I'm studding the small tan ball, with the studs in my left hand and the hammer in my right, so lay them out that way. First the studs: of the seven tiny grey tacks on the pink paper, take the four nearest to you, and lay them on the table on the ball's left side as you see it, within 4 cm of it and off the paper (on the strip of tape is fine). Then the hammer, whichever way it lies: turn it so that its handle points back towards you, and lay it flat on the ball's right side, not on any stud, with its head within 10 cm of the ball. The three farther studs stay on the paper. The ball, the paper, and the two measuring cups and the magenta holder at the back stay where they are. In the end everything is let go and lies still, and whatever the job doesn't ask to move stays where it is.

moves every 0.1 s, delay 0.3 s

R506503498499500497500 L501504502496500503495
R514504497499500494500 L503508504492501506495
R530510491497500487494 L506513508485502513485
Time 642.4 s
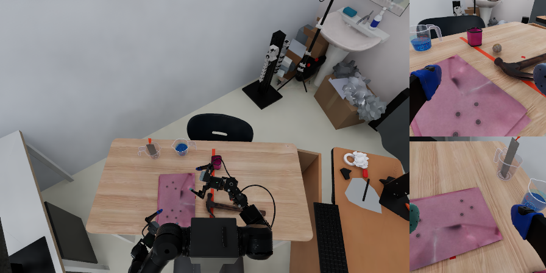C559 R484780356412535532531490595095e558767295 L457794315562503578579498438095e438752244

R544516486495499480494e540483500 L508519512479503519487e485483499
R556519483493499475490e549475500 L510518514478503520481e480484505
R562522481493499471493 L513520513476505521486
R563521479493499472490 L515521512475504520480
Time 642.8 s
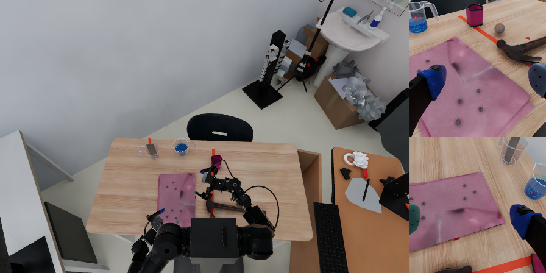C559 R494784351419551528528493596090e565764293 L457801319559531575578501438079e437750244

R563522479493498472493 L514518515477504520486
R563522479492498472490e531468498 L513518516477505520480e490518535
R563522478492499472493e527468499 L513519516477505521486e494524545
R563520481493499472491 L511519515477505522480
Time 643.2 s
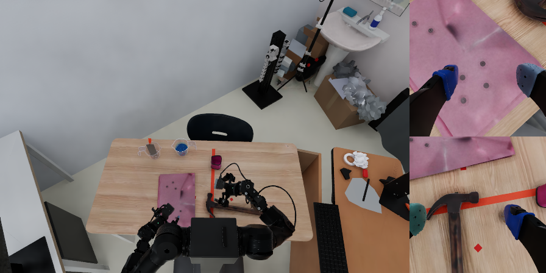C559 R520794343446582518524494597077e580755291 L461811324544573553575503434054e432751251

R557519481492499474494 L513519515476504520487
R546515485494499479493 L511520512479503517485
R539513489495499483500 L508520509483502514491
R528509493497500489500e506489503 L503519502490501508495
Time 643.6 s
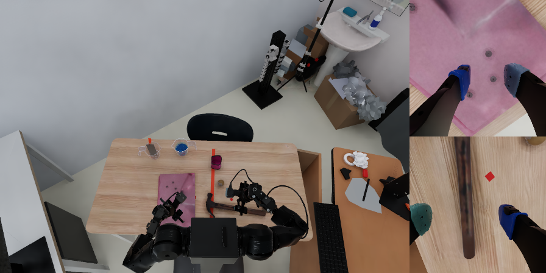C559 R546804332484599504520499598064e589745290 L464820331514597518571503429027e435761269

R519505496499500492500e505488504 L501517498497501502500
R511501502501500495500 L500510497
R504499503 L501505496
R503499504 L502503496
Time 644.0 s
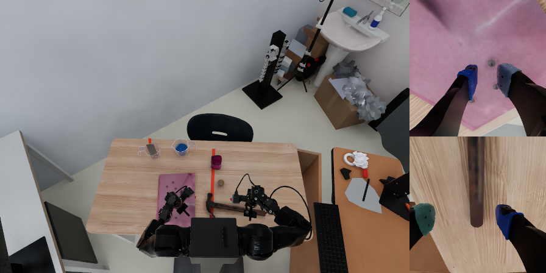C559 R555808327497600498519502598061e590743289 L465826334505600508570502429021e440766279

R503499504 L502502496
R502499504 L502502496
R502499504 L502502496
R502499503 L502502497
R502500501 L501501499
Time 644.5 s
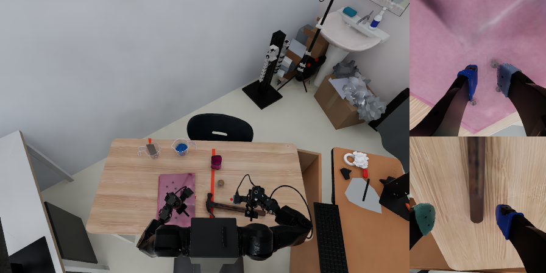C559 R555808328498600499518502598061e591742290 L465827333504600507570502429021e440766279

hold
hold
hold
hold
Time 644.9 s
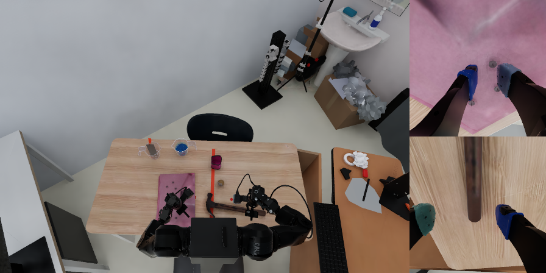C559 R556808328499600499518501598061e591742290 L465827333505600507570502428021e440766279

L501503499
L501505497
L501506496
L501507496
L501507497
L501507497
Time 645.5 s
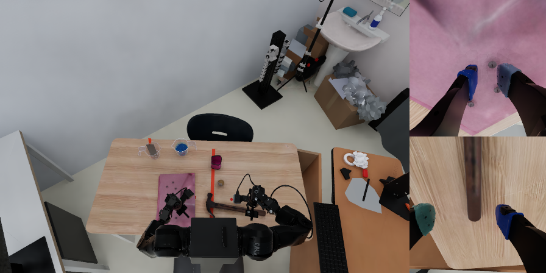C559 R556808328499600500519501598061e591742290 L465829332505600507569502428021e440767279

L501507497
L500507497
L500505497
L500505497
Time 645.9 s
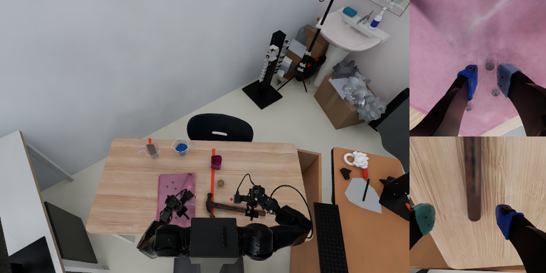C559 R556808328499600500519501598061e591742290 L465831331505600507569502428021e441767278

L500505498
L500505498
L500500500
hold
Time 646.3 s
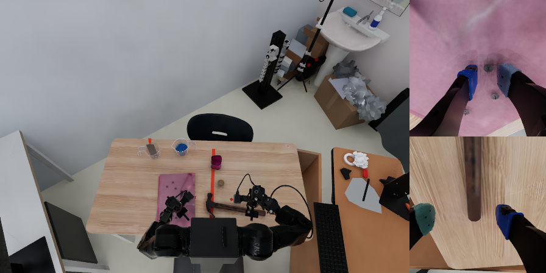C559 R556808328499600500519501598061e591742290 L465833330505600507569502428021e441767278

L500499500
L500498500
hold
L501499501
L502499502
L502498502500499500479
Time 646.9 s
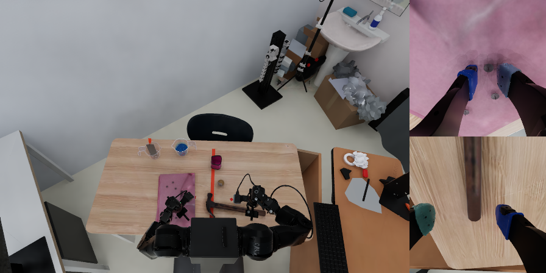C559 R556808328499600500519501598061e591742290 L464833330504600507569502428021e441767278

L502499502500499499479
L502499502501500499492
L501498502501500500492
L500499502501499500493
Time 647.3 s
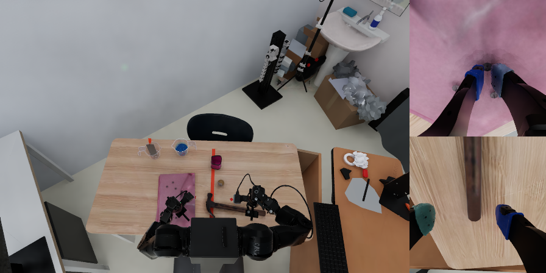C559 R556808328499600500519501598061e591742290 L465833329504600506569501428009e441767278

hold
hold
hold
L500483500
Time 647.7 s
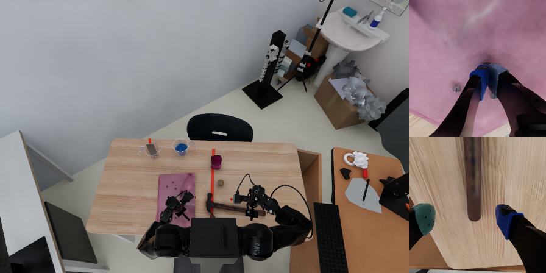C559 R556808328499600500519501598061e591742290 L465833330504600507569502428001e441767278

L500467500
L500474503
L499491502
hold
L498500499
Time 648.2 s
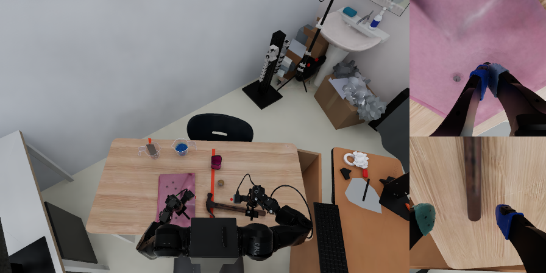C559 R556808328499600500519501598061e591742290 L466824330505600507570502428001e440766277

L498500499
L498500499
hold
hold
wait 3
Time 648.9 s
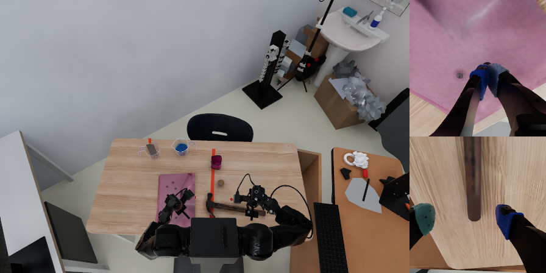C559 R556808328499600500519501598061e591742290 L466824331505600507570502429001e441767278

L505499505501500499500
L509499510503499498500
L521497524507496495500
L531496535509495492500
L541494546512494490500
L544494549513493490500
L546494550513493489500
L545495550513493490500
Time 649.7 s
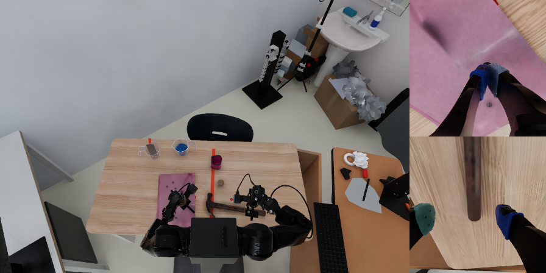C559 R556808328499600500519501598061e591742290 L478822345515596522576503436001e448769284

L542495547512493491500
L541495544512493491500
L533501535509495493500
L527507526507497494500
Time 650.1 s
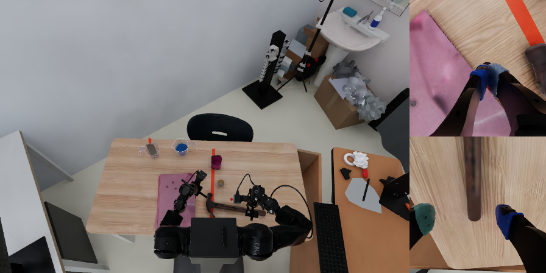C559 R556808328499600500519501598061e591742290 L494820363525588540583502444001e458771292

L516512514503498498500e508494516
L509513505e503494513
L504507502
L501502501
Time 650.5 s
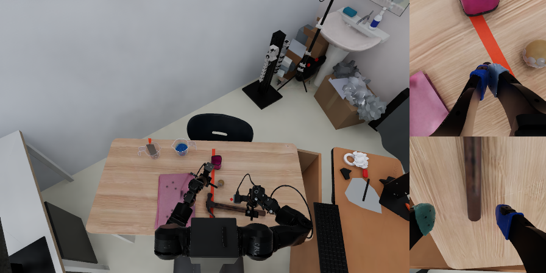C559 R556808328499600500519501598061e591742290 L505822374529581551586500450001e466769300

L502499501
L502498501
L503498501
L503499501
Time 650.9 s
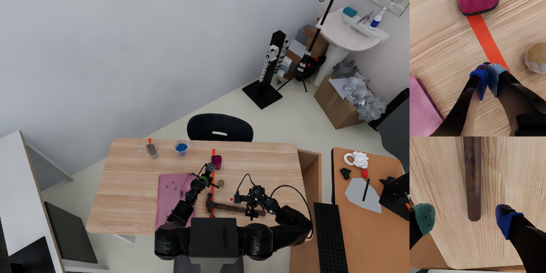C559 R556808328499600500519501598061e591742290 L505824374528582550586501450001e467768301

L502499501
L502499501
hold
hold
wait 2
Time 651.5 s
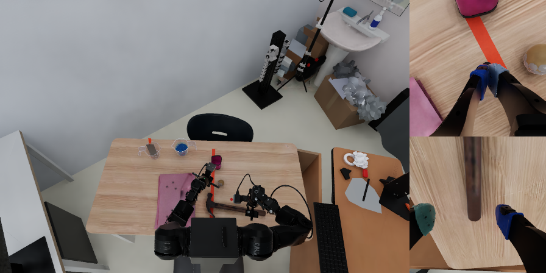C559 R556808328499600500519501598061e591742290 L506823375529582550586501449001e467768302

L504505499
L508510499
L512516498
L512520498
L507518498
L501515498
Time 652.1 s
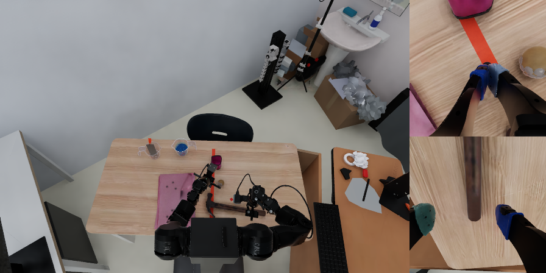C559 R556808328499600500519501598061e591742290 L510827375530581551586500449001e470767303

L497508500500500501514e498496507
L498504499500501500509e496497505
L498501500500501501505
L495502501
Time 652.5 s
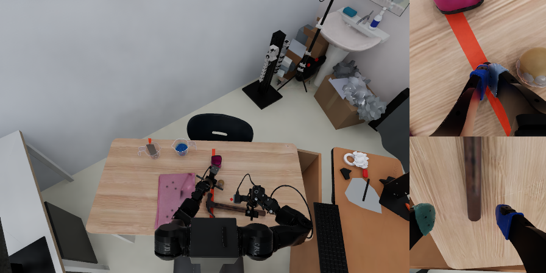C559 R556808328499600500519501598061e591742290 L512832374530581550586500449004e473766305

L497501501
L498501500
hold
hold
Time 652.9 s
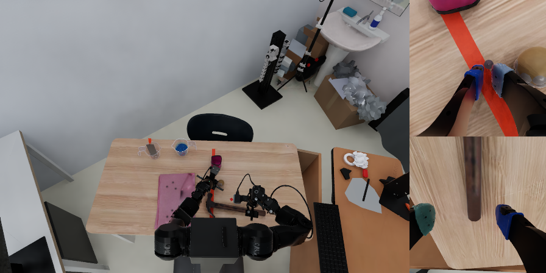C559 R556808328499600500519501598061e591742290 L511832374529581550586501449009e473766306

L499493500
L500487500
L493473494500501501500
L487466485498502502500
L473476471496504503500
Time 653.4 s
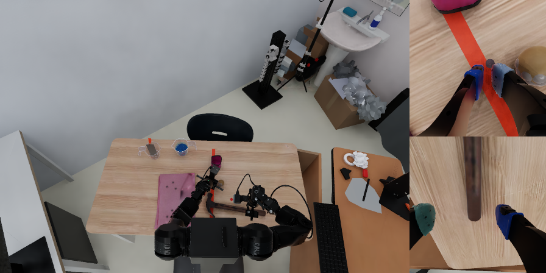C559 R556808328499600500519501598061e591742290 L511830375529582550586501449009e470767304

L465489460493506505500e455503476
L456501453490507507506e454498474
L457502453491507508506
L459501453491507507507
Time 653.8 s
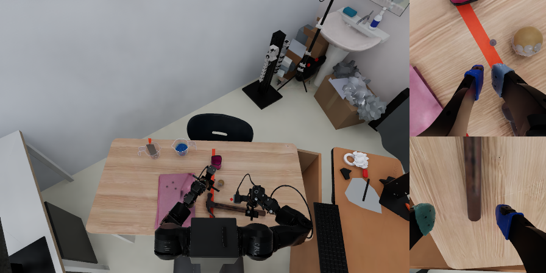C559 R556808328499600500519501598061e591742290 L500821364526587543583502445009e457768297

L457501453491507507500
L456501454491506507505
L457501453490506507500
L459502456491506507505
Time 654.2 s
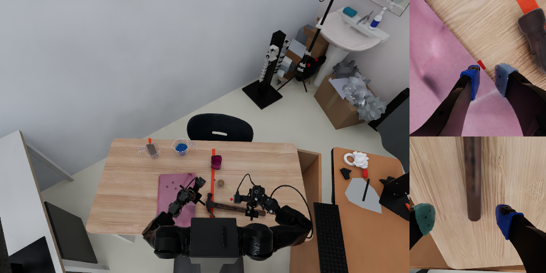C559 R556808328499600500519501598061e591742290 L482822345519594528577503436018e441765287

L460502459491506507500
L472509469494505505500
L481516480497503503500
L492517489
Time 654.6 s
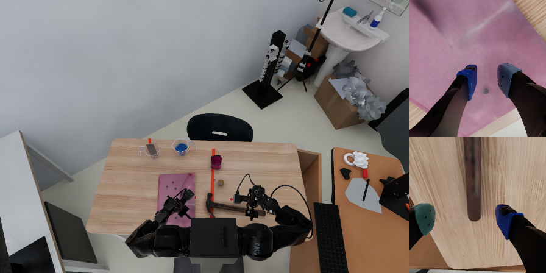C559 R556808328499600500519501598061e591742290 L463824326510599512571502429023e429758278

L494515493
L498508497
L501504497
L501502498
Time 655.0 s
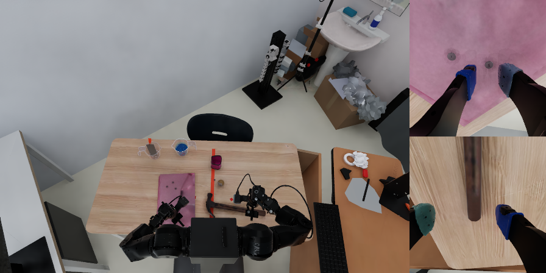C559 R556808328499600500519501598061e591742290 L459829322508599511570502428023e426755276

L501502498
L501501498
L502501498
L501501498
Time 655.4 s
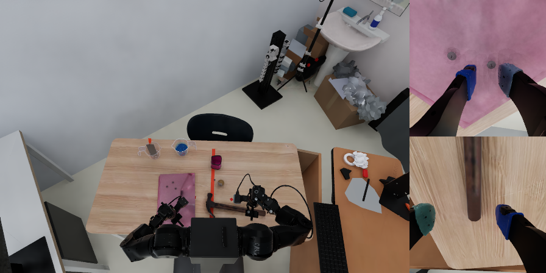C559 R556808328499600500519501598061e591742290 L459830322508599511570502428023e427755275

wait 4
L501505499
L501509498
L501508498499500499494
L499505499500499500494
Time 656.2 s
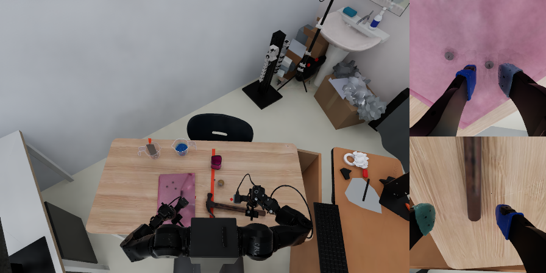C559 R556808328499600500519501598061e591742290 L459831322508599511569502428023e427756275

L499503501500499500479
L501501500500500500481
L500500500500500500494
hold
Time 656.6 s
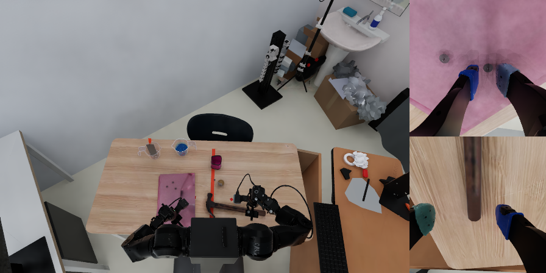C559 R556808328499600500519501598061e591742290 L459833321509599510569501428003e428756275

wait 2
L500483501
L500467501
L500474503
L500490503
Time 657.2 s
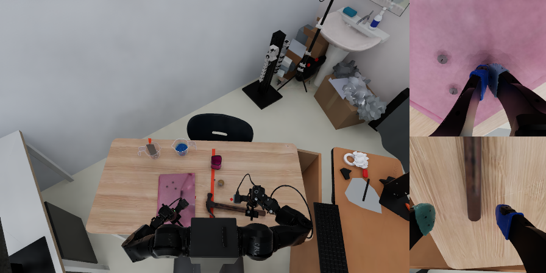C559 R556808328499600500519501598061e591742290 L460829320509599509569501428001e427755275

hold
hold
hold
hold
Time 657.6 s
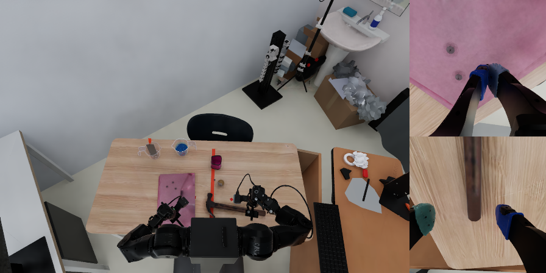C559 R556808328499600500519501598061e591742290 L460825321509599510569501428001e425754275

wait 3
L506500505501500499500
L512499511502500498500
L526498527504500496500
L535497540506500495500
L545496548508500492500
L547496550508500492500
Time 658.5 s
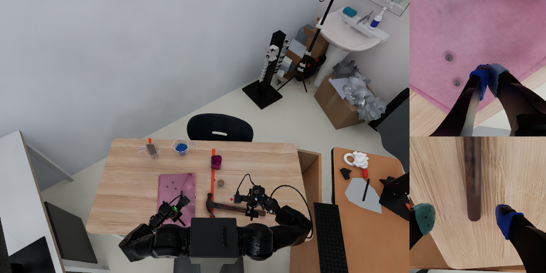C559 R556808328499600500519501598061e591742290 L464824325511599512570501429001e429757278

L548497551508501493500
L548496552508501493500
L548496551507500493500
L547497551507500493500
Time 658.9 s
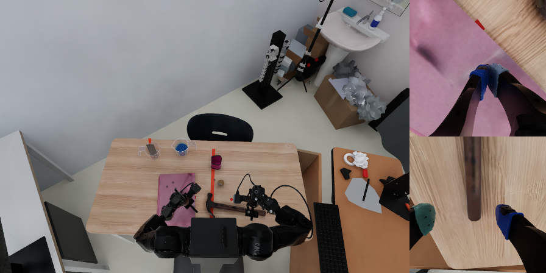C559 R556808328499600500519501598061e591742290 L484823345523595523570501429001e441764289

L543504546507501494500
L537510541506500495500
L519522522
L504529507
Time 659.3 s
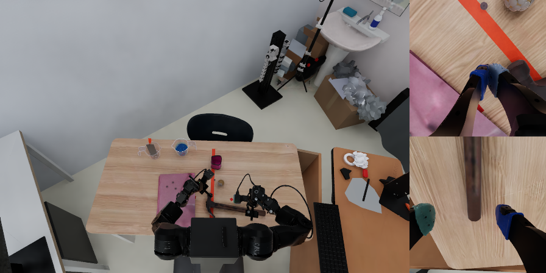C559 R556808328499600500519501598061e591742290 L504821366534588533570500429001e456766302

L495527498499500503500
L495519498
L501507502501501501514
L502503502500501500509
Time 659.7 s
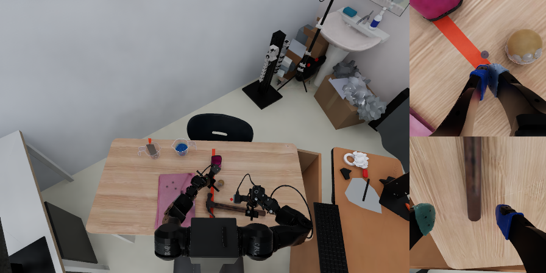C559 R556808328499600500519501598061e591742290 L508831371535587535571500430001e467764309

L500501501500501501505
hold
hold
hold
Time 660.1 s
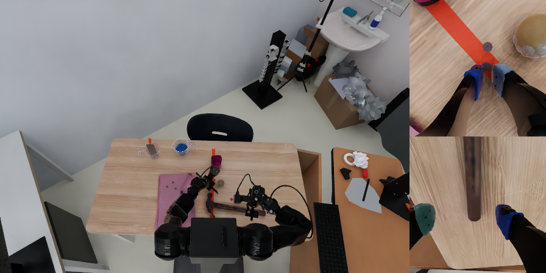C559 R556808328499600500519501598061e591742290 L508833371535587535571500429010e468763310

hold
L500491501
L500484501
L489472494499500501500
L476467484497499503500
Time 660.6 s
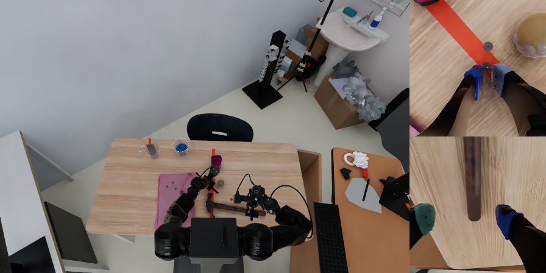C559 R556808328499600500519501598061e591742290 L509831371534587534570501428010e466764309

L460478473495500505500
L453492465493500506500
L444503459491500509507
L444503459492500509507
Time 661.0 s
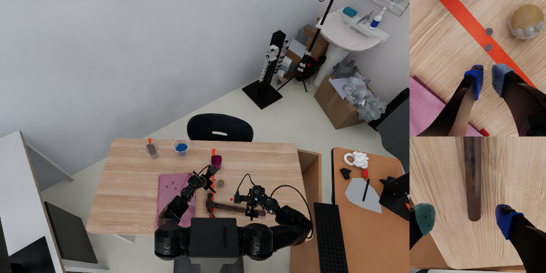C559 R556808328499600500519501598061e591742290 L501821365530590531569501428010e456765303

L446501460492500508508
L445502459491500508505
L446502461492500509506
L447502462492500509500
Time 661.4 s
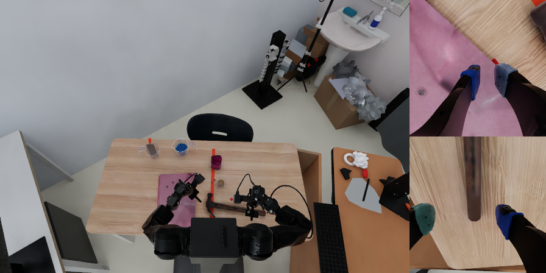C559 R556808328499600500519501598061e591742290 L478822349518597519570501428018e441763293

L461509470494500506500
L471516479496500504500
L486517488
L491516493
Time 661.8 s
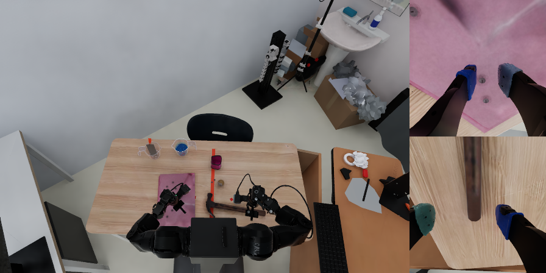C559 R556808328499600500519501598061e591742290 L457825334506599508569502428023e430758284

L497509497
L500504497
L500501498
L500501498
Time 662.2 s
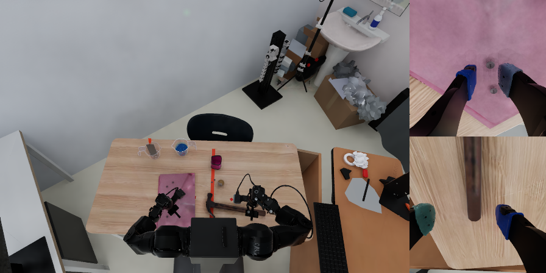C559 R556808328499600500519501598061e591742290 L453829332505600508570502428023e429757282

L500501498
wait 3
L500505499
L500510498
L500509497499500500495
L500506498499500500495
L500503500500500500478
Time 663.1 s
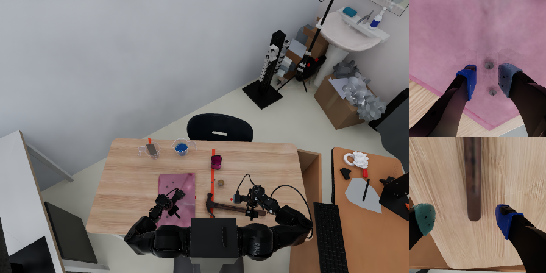C559 R556808328499600500519501598061e591742290 L454832332505600507569502428022e429758282

L500501501500500500481
L500499501500500500494
hold
hold
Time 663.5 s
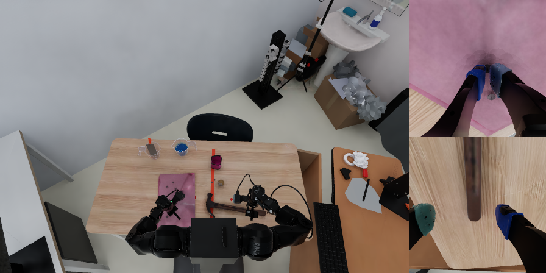C559 R556808328499600500519501598061e591742290 L453833331505600506569501428001e430758282

hold
L500483501
L500467501
L499474504
L499490503
hold
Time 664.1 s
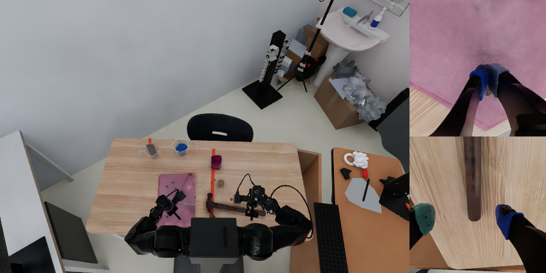C559 R556808328499600500519501598061e591742290 L454826331505600506569500428001e429757282

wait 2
L507499504501500499500
L513499508
L530498520503501497500
L542496530505502495500
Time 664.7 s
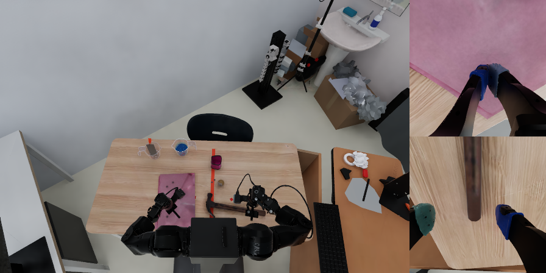C559 R556808328499600500519501598061e591742290 L455825332506600506569501428001e429757283

L552496535506502494500
L554496538506502494500
L557496539506503493500
L555495539507502494500
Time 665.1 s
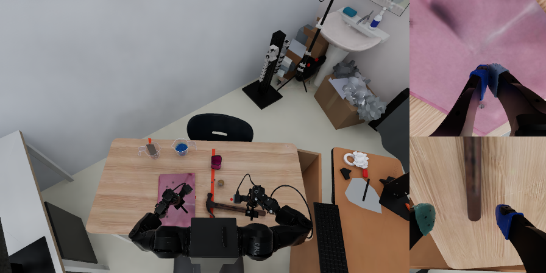C559 R556808328499600500519501598061e591742290 L473823343513598512568500426001e438762290

L555495539506502495500
L555496538506502494500
L549503535505502495500
L540513529504502496500
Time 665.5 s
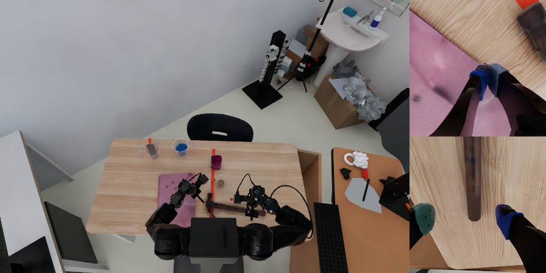C559 R556808328499600500519501598061e591742290 L493822356521596519565500424001e451765301

L520522515
L503528504
L495524500
L495518499
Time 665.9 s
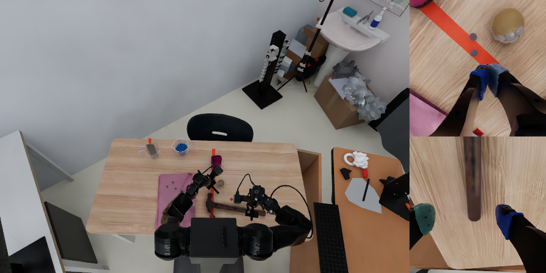C559 R556808328499600500519501598061e591742290 L512825368531592525563500422001e466763310

L500506503500500501514
L500502502500500501509
L499500502501500501505
hold
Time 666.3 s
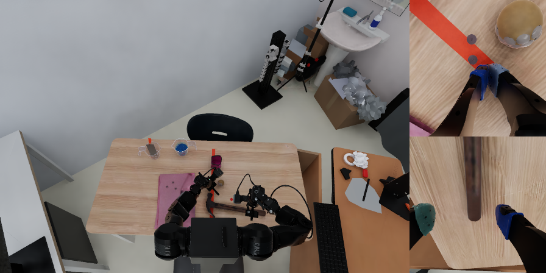C559 R556808328499600500519501598061e591742290 L510833367528593523564500423004e470762312

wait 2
L500493500
L500485500
L491473495500500500500
L481465488498499501500
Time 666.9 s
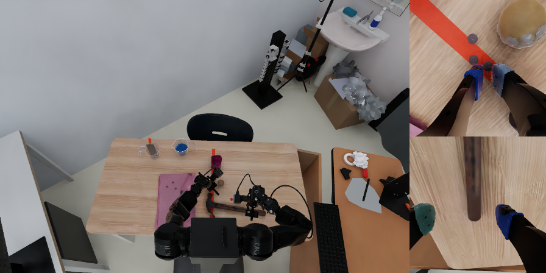C559 R556808328499600500519501598061e591742290 L510832367527593524563501423010e469762311

L465476477498498502500
L456490467497498503500
L446503459495498505506
L447502461495498505506
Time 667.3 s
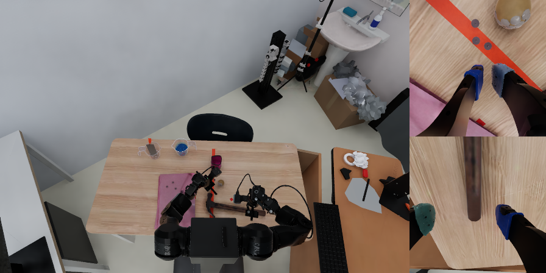C559 R556808328499600500519501598061e591742290 L503821363525594523564502423010e458764306

L449500463496498505506
L448500462496498505500
L447501461495498505505
L447501462495497505500
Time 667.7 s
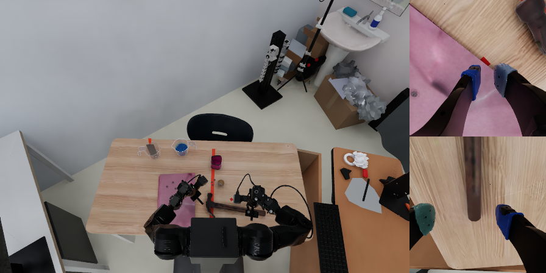C559 R556808328499600500519501598061e591742290 L481822347517597516566501425016e442764293

L450501464495498505505
L451501464495498505500
L464508473497499503500
L474516481498499503500
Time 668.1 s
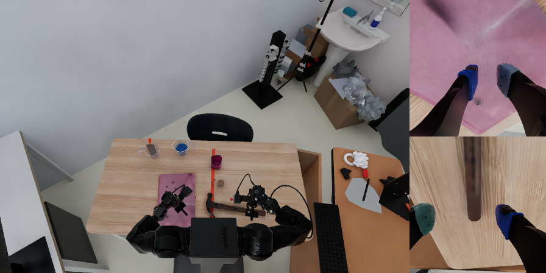C559 R556808328499600500519501598061e591742290 L457823330508599509569501427022e428756281

L488517490
L493514494
L499508498
L500503498
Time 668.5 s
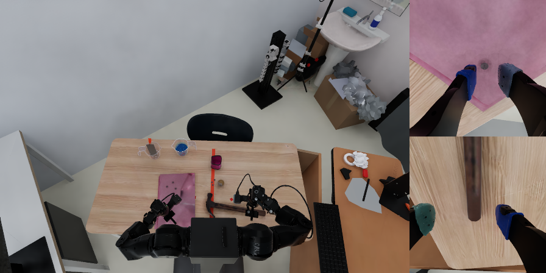C559 R556808328499600500519501598061e591742290 L448828324504600507570502428023e424752276

hold
hold
hold
L499505500
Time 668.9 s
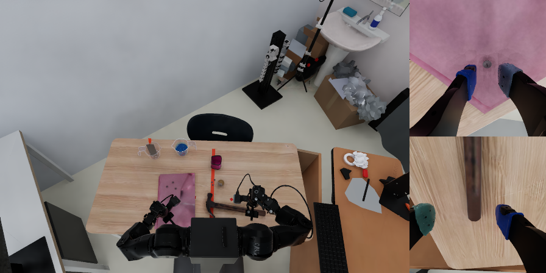C559 R556808328499600500519501598061e591742290 L448829323505600507570502429023e425753276

L500509500
L500509498499500500495
L500505500500500499495
L499502501501500500478
L499501501500500500481
L500501500500500500494
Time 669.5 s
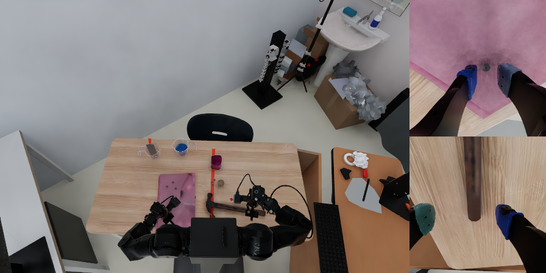C559 R556808328499600500519501598061e591742290 L447832323505600506570501428019e425754276

hold
hold
hold
L501484500
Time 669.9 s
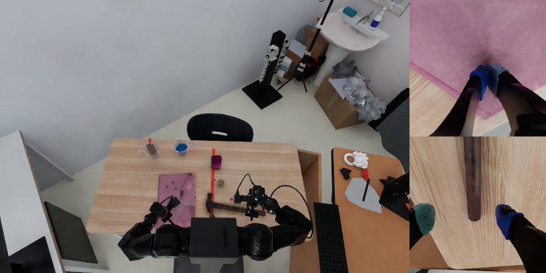C559 R556808328499600500519501598061e591742290 L448832323505600506570501428001e424752276

L501467500
L499474502
L499490502
hold
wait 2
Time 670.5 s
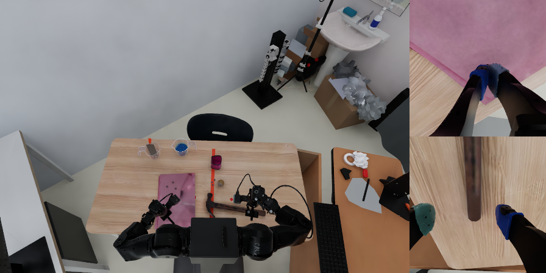C559 R556808328499600500519501598061e591742290 L448825323505600507569502428001e422750276

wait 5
L505500504
L511499508501501499500
L528498520503501496500
L539497527504501496500
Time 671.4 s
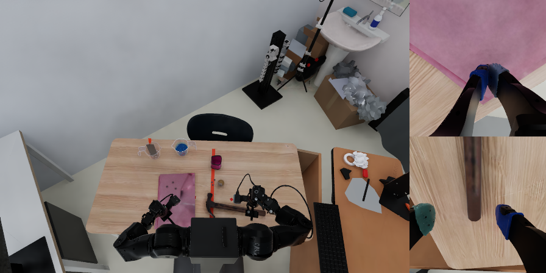C559 R556808328499600500519501598061e591742290 L448825322504600506570501428001e423751276

L550497535506501495500
L552497537506502495500
L555496537505502494500
L554496538505501495500
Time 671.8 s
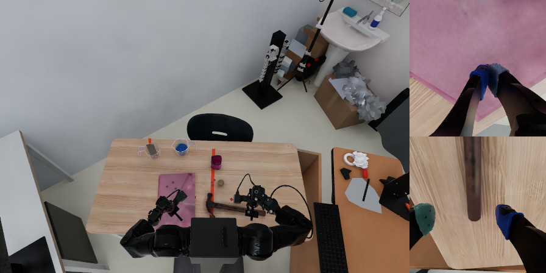C559 R556808328499600500519501598061e591742290 L462824332510599511569501428001e430758282

L554496538505501495500
L554497537505501495500
L553497537505501495500
L553497537505502495500
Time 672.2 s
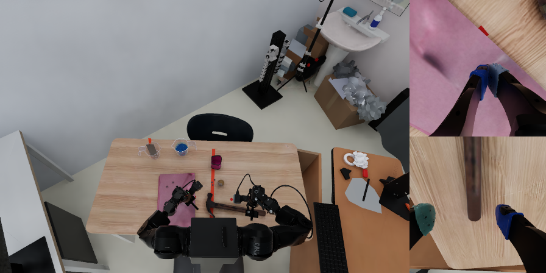C559 R556808328499600500519501598061e591742290 L485822346519597517568500426001e444765293

L545505532505502496500
L536515526504501497500
L517524513
L503527502
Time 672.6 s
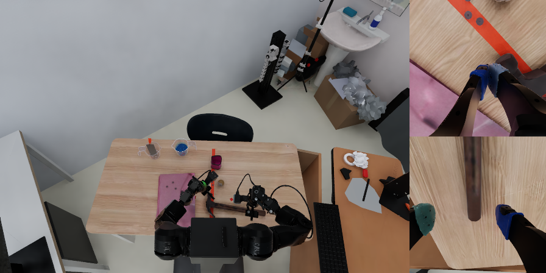C559 R556808328499600500519501598061e591742290 L506821361527593525566500425001e459766303

L497521500
L497514500
L502506502500501501514
L501503502500501501509
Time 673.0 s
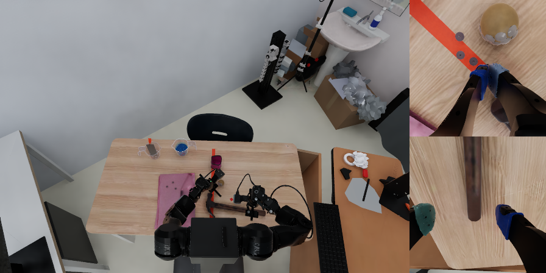C559 R556808328499600500519501598061e591742290 L510832363527593525567500426001e468765308

L501500502501501500505
hold
hold
hold
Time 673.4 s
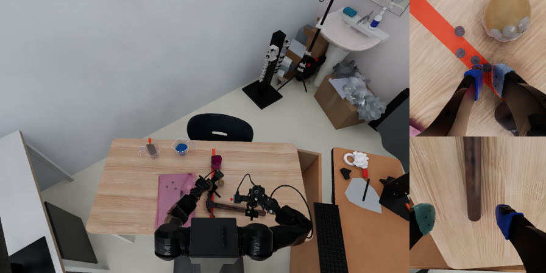C559 R556808328499600500519501598061e591742290 L510833363527593525567500425010e469764308

hold
hold
R499501500 L500492500
R498501501 L500484500
R496503501 L493467497500499500500
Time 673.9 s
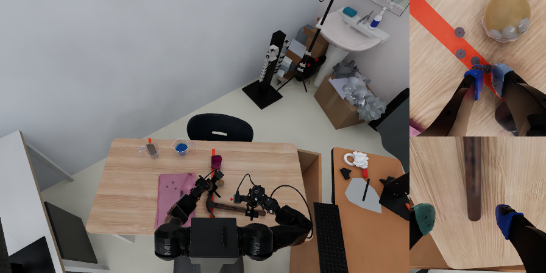C559 R556808328499600500519501598061e591742290 L511833363527593525566501425010e468765308

R493504501 L484456491500497500500
R485511502499499500500 L466462483501495498512
R478517503e488511516 L453475473501493498512
R468523504500498501500e481517519 L441487466500491500517
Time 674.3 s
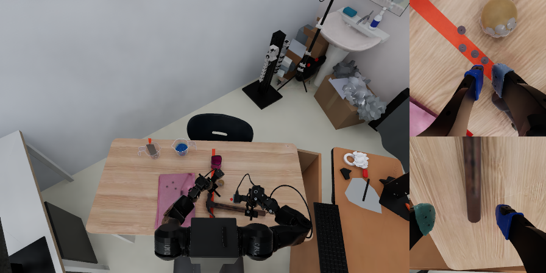C559 R555809329499600500519501598061e589743291 L507821362525594525566502425010e461766304

R464526507 L443487466500492499512
R463526505499498501495 L445487468501492500516
R467523503499498500495 L445488469501492500511
R476519503 L455490473500494500512
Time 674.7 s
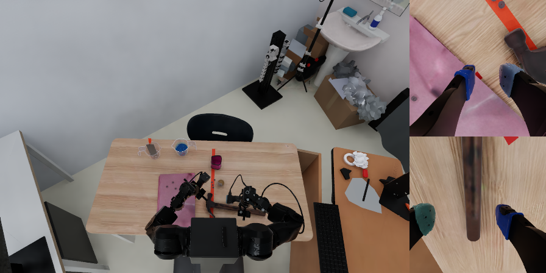C559 R541818331499600500516500599060e582750297 L483813348524593528575501434033e440764289

R480515502 L461492479500495501507
R488511501500499500500 L476494487500496500506
R491507500 L483497491
R496504499 L493498496
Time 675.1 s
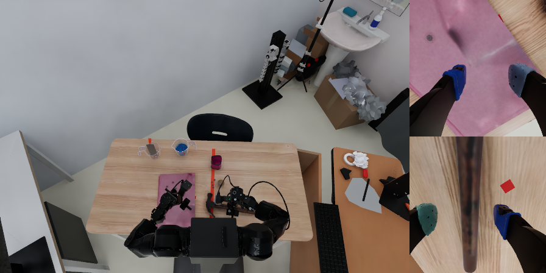C559 R532824333499600500515500599057e574756301 L466810338521593530580501440047e428757277

R498502499e496505497 L496499498
Re497504497
hold
hold
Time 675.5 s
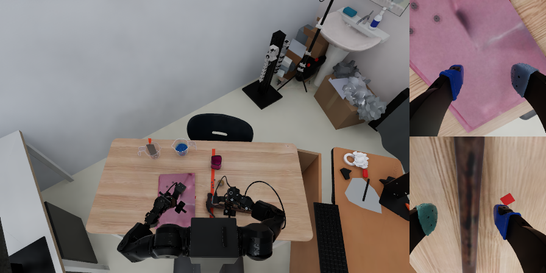C559 R531826333499600500514500599057e572757302 L463810337520593530581501441049e425754274

hold
hold
hold
hold
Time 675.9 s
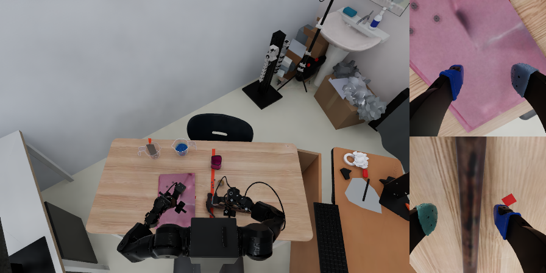C559 R531826333499600500514500599057e571758301 L463810337520593530581501441049e425754274

R502509501499502500500
R505517502499504500500
R505520501500503499491
R503520499500501499491
R499513498499500500484
R500507498499500500488
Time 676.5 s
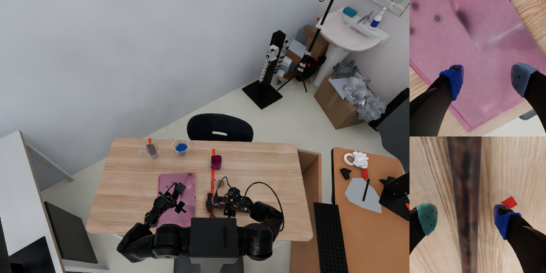C559 R532831334499600500517500599053e570759301 L463809337520593530581501441049e425753274

R500502500500500500460
R500501500500500500463
R500501500500500500473
R500501500500500500473
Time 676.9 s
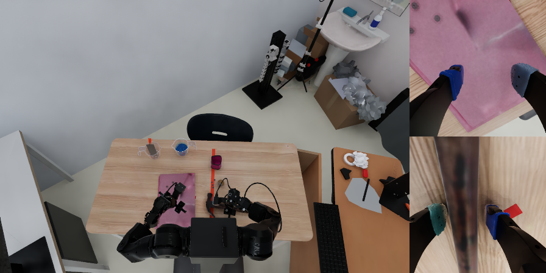C559 R532834334499600499517501598028e568760301 L463809337520593530581501441049e425753274

R500501500501500500473
R500496500
R500491500
R499483501
R498478503
R496483506
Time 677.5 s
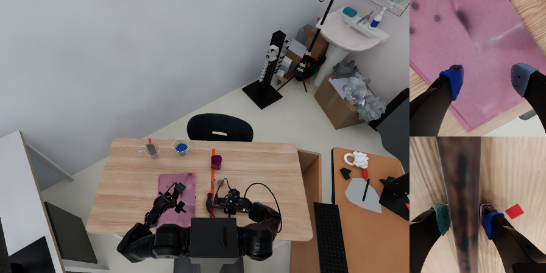C559 R532834332500600499517502599028e569759301 L463809337520593530581501441049e425753274

R496490507
R498495505
R499496505
R498496505
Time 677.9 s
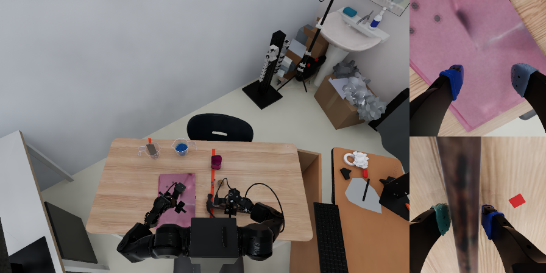C559 R532829331500600498516502599028e571759300 L463809337520593530581501441049e425753274

R498496505
R498497504
R499498502
hold
hold
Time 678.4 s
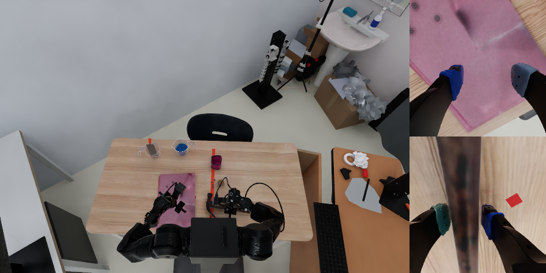C559 R532829332500600499516501599028e571758301 L463809337520593530581501441049e425753274

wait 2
R503500498500502500490
R506500496499505500490
R513500491499511500490
R517501486499515500490
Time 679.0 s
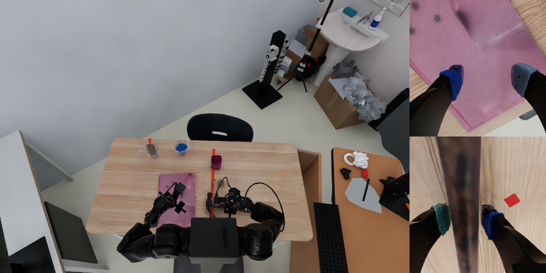C559 R532828333499600500519501598028e572758299 L463809337520593530581501441049e425753274

R520501485499520499490
R520501486499524499490
R515501492500525500490
R511501496500525500490
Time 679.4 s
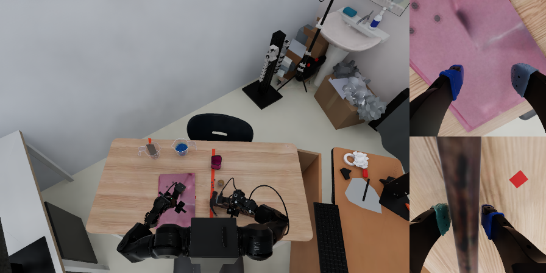C559 R538828329500600499539501592028e575757296 L463809337520593530581501441049e425753274

R506501501500526501490
R504501503499526501490
R503501506499526500490
R500502508499525500490
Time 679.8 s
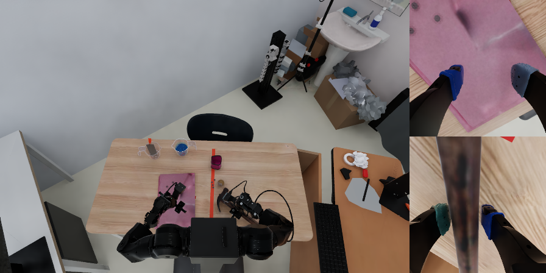C559 R543828328499600500570501572028e578757292 L463809337520593530581501441049e425753274

R497502510499525500490
R498502510499526500490
R498502510499526500490
R498502511499526500490
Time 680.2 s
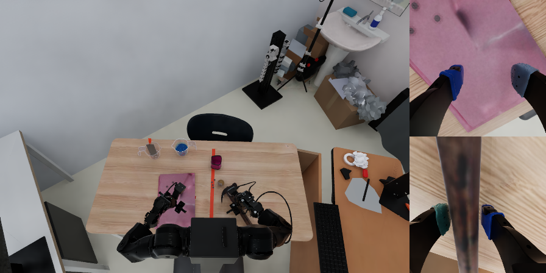C559 R544828332500600500591500541028e575759291 L463809337520593530581501441049e425753274

R498507509499521500490
R498510509500517500490
R499514504500509500490
R499516501
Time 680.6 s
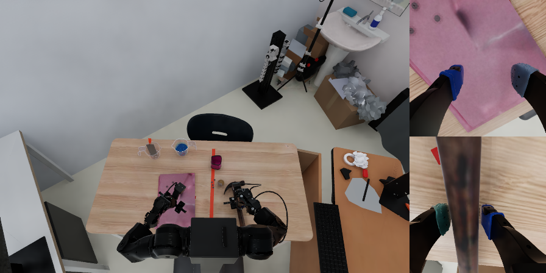C559 R543829337500600500600500507028e571762292 L463809337520593530581501441049e425753274

R500513499
R500510498
R499505499
R499503498e495503497
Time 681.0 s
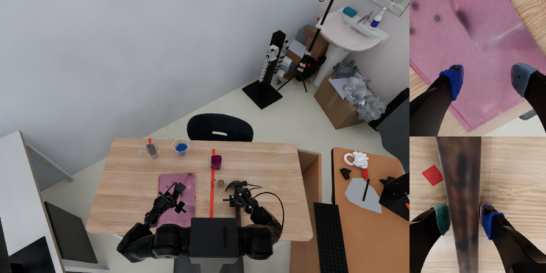C559 R543834338500600500600500498028e567764293 L463809337520593530581501441049e425753274

R499503498e495503497
R499503496
R499503496
R499503496
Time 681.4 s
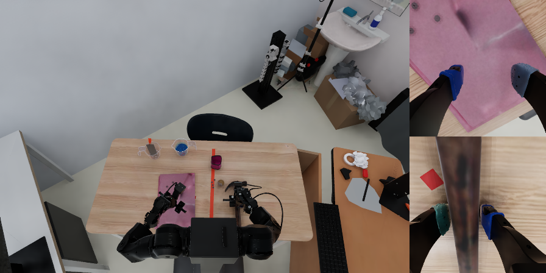C559 R543834339499600500600501498028e566764293 L463809337520593530581501441049e425753274

R499503497
R500502498
hold
R499501499500500500523
R499500500500500500523
R500493499500500500524
R502487499499500499508
R505471500500500499519
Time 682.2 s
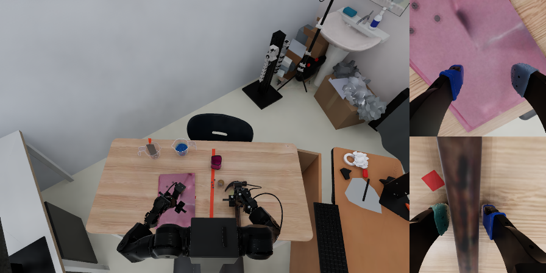C559 R542834339499600501600501498047e566764293 L463809337520593530581501441049e425753274

R507459500501501500516
R517455501508501500522
R526456501514500500514
R527465497513500500515
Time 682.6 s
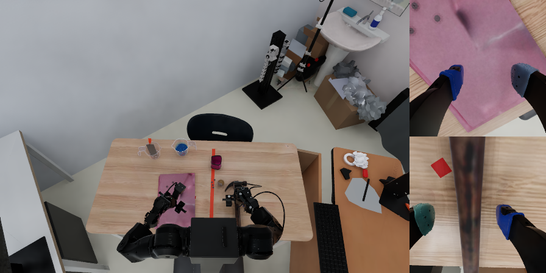C559 R544822338500600502600500499073e573761290 L463809337520593530581501441049e425753274

R521473495510500500509
R513482497507501500508
R510488498504501500500e506496488
R505494498e501500493
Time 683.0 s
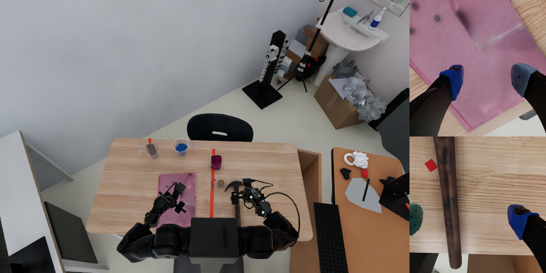C559 R553810339500598518600500500091e581756285 L463809337520593530581501441049e425753274

R502498498
hold
hold
hold
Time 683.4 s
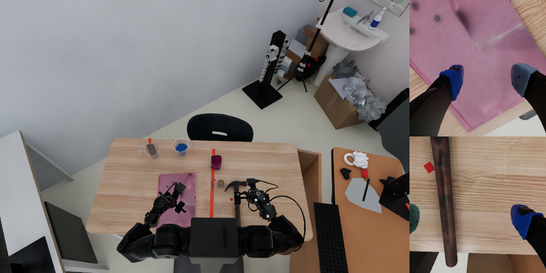C559 R555807338499598521600501499094e584754281 L463809337520593530581501441049e425753274

hold
hold
hold
hold
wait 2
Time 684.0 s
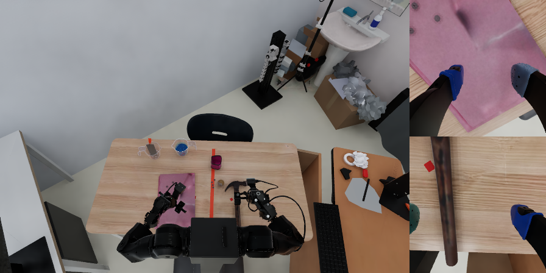C559 R555807338499598521600501499094e584754281 L463809337520593530581501441049e425753274

hold
hold
hold
hold
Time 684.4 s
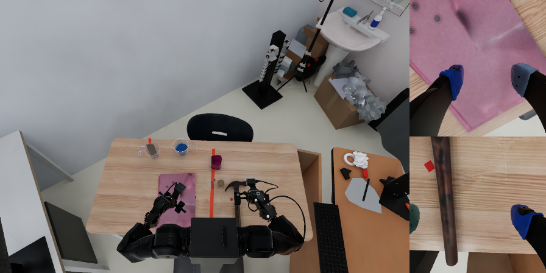C559 R555807338499598521600501499094e584754281 L463809337520593530581501441049e425753274

hold
hold
hold
hold
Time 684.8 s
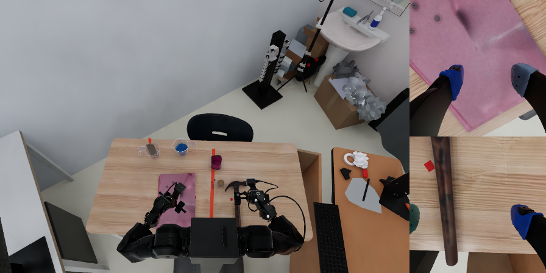C559 R555807338499598521600501499094e584754281 L463809337520593530581501441049e425753274

done
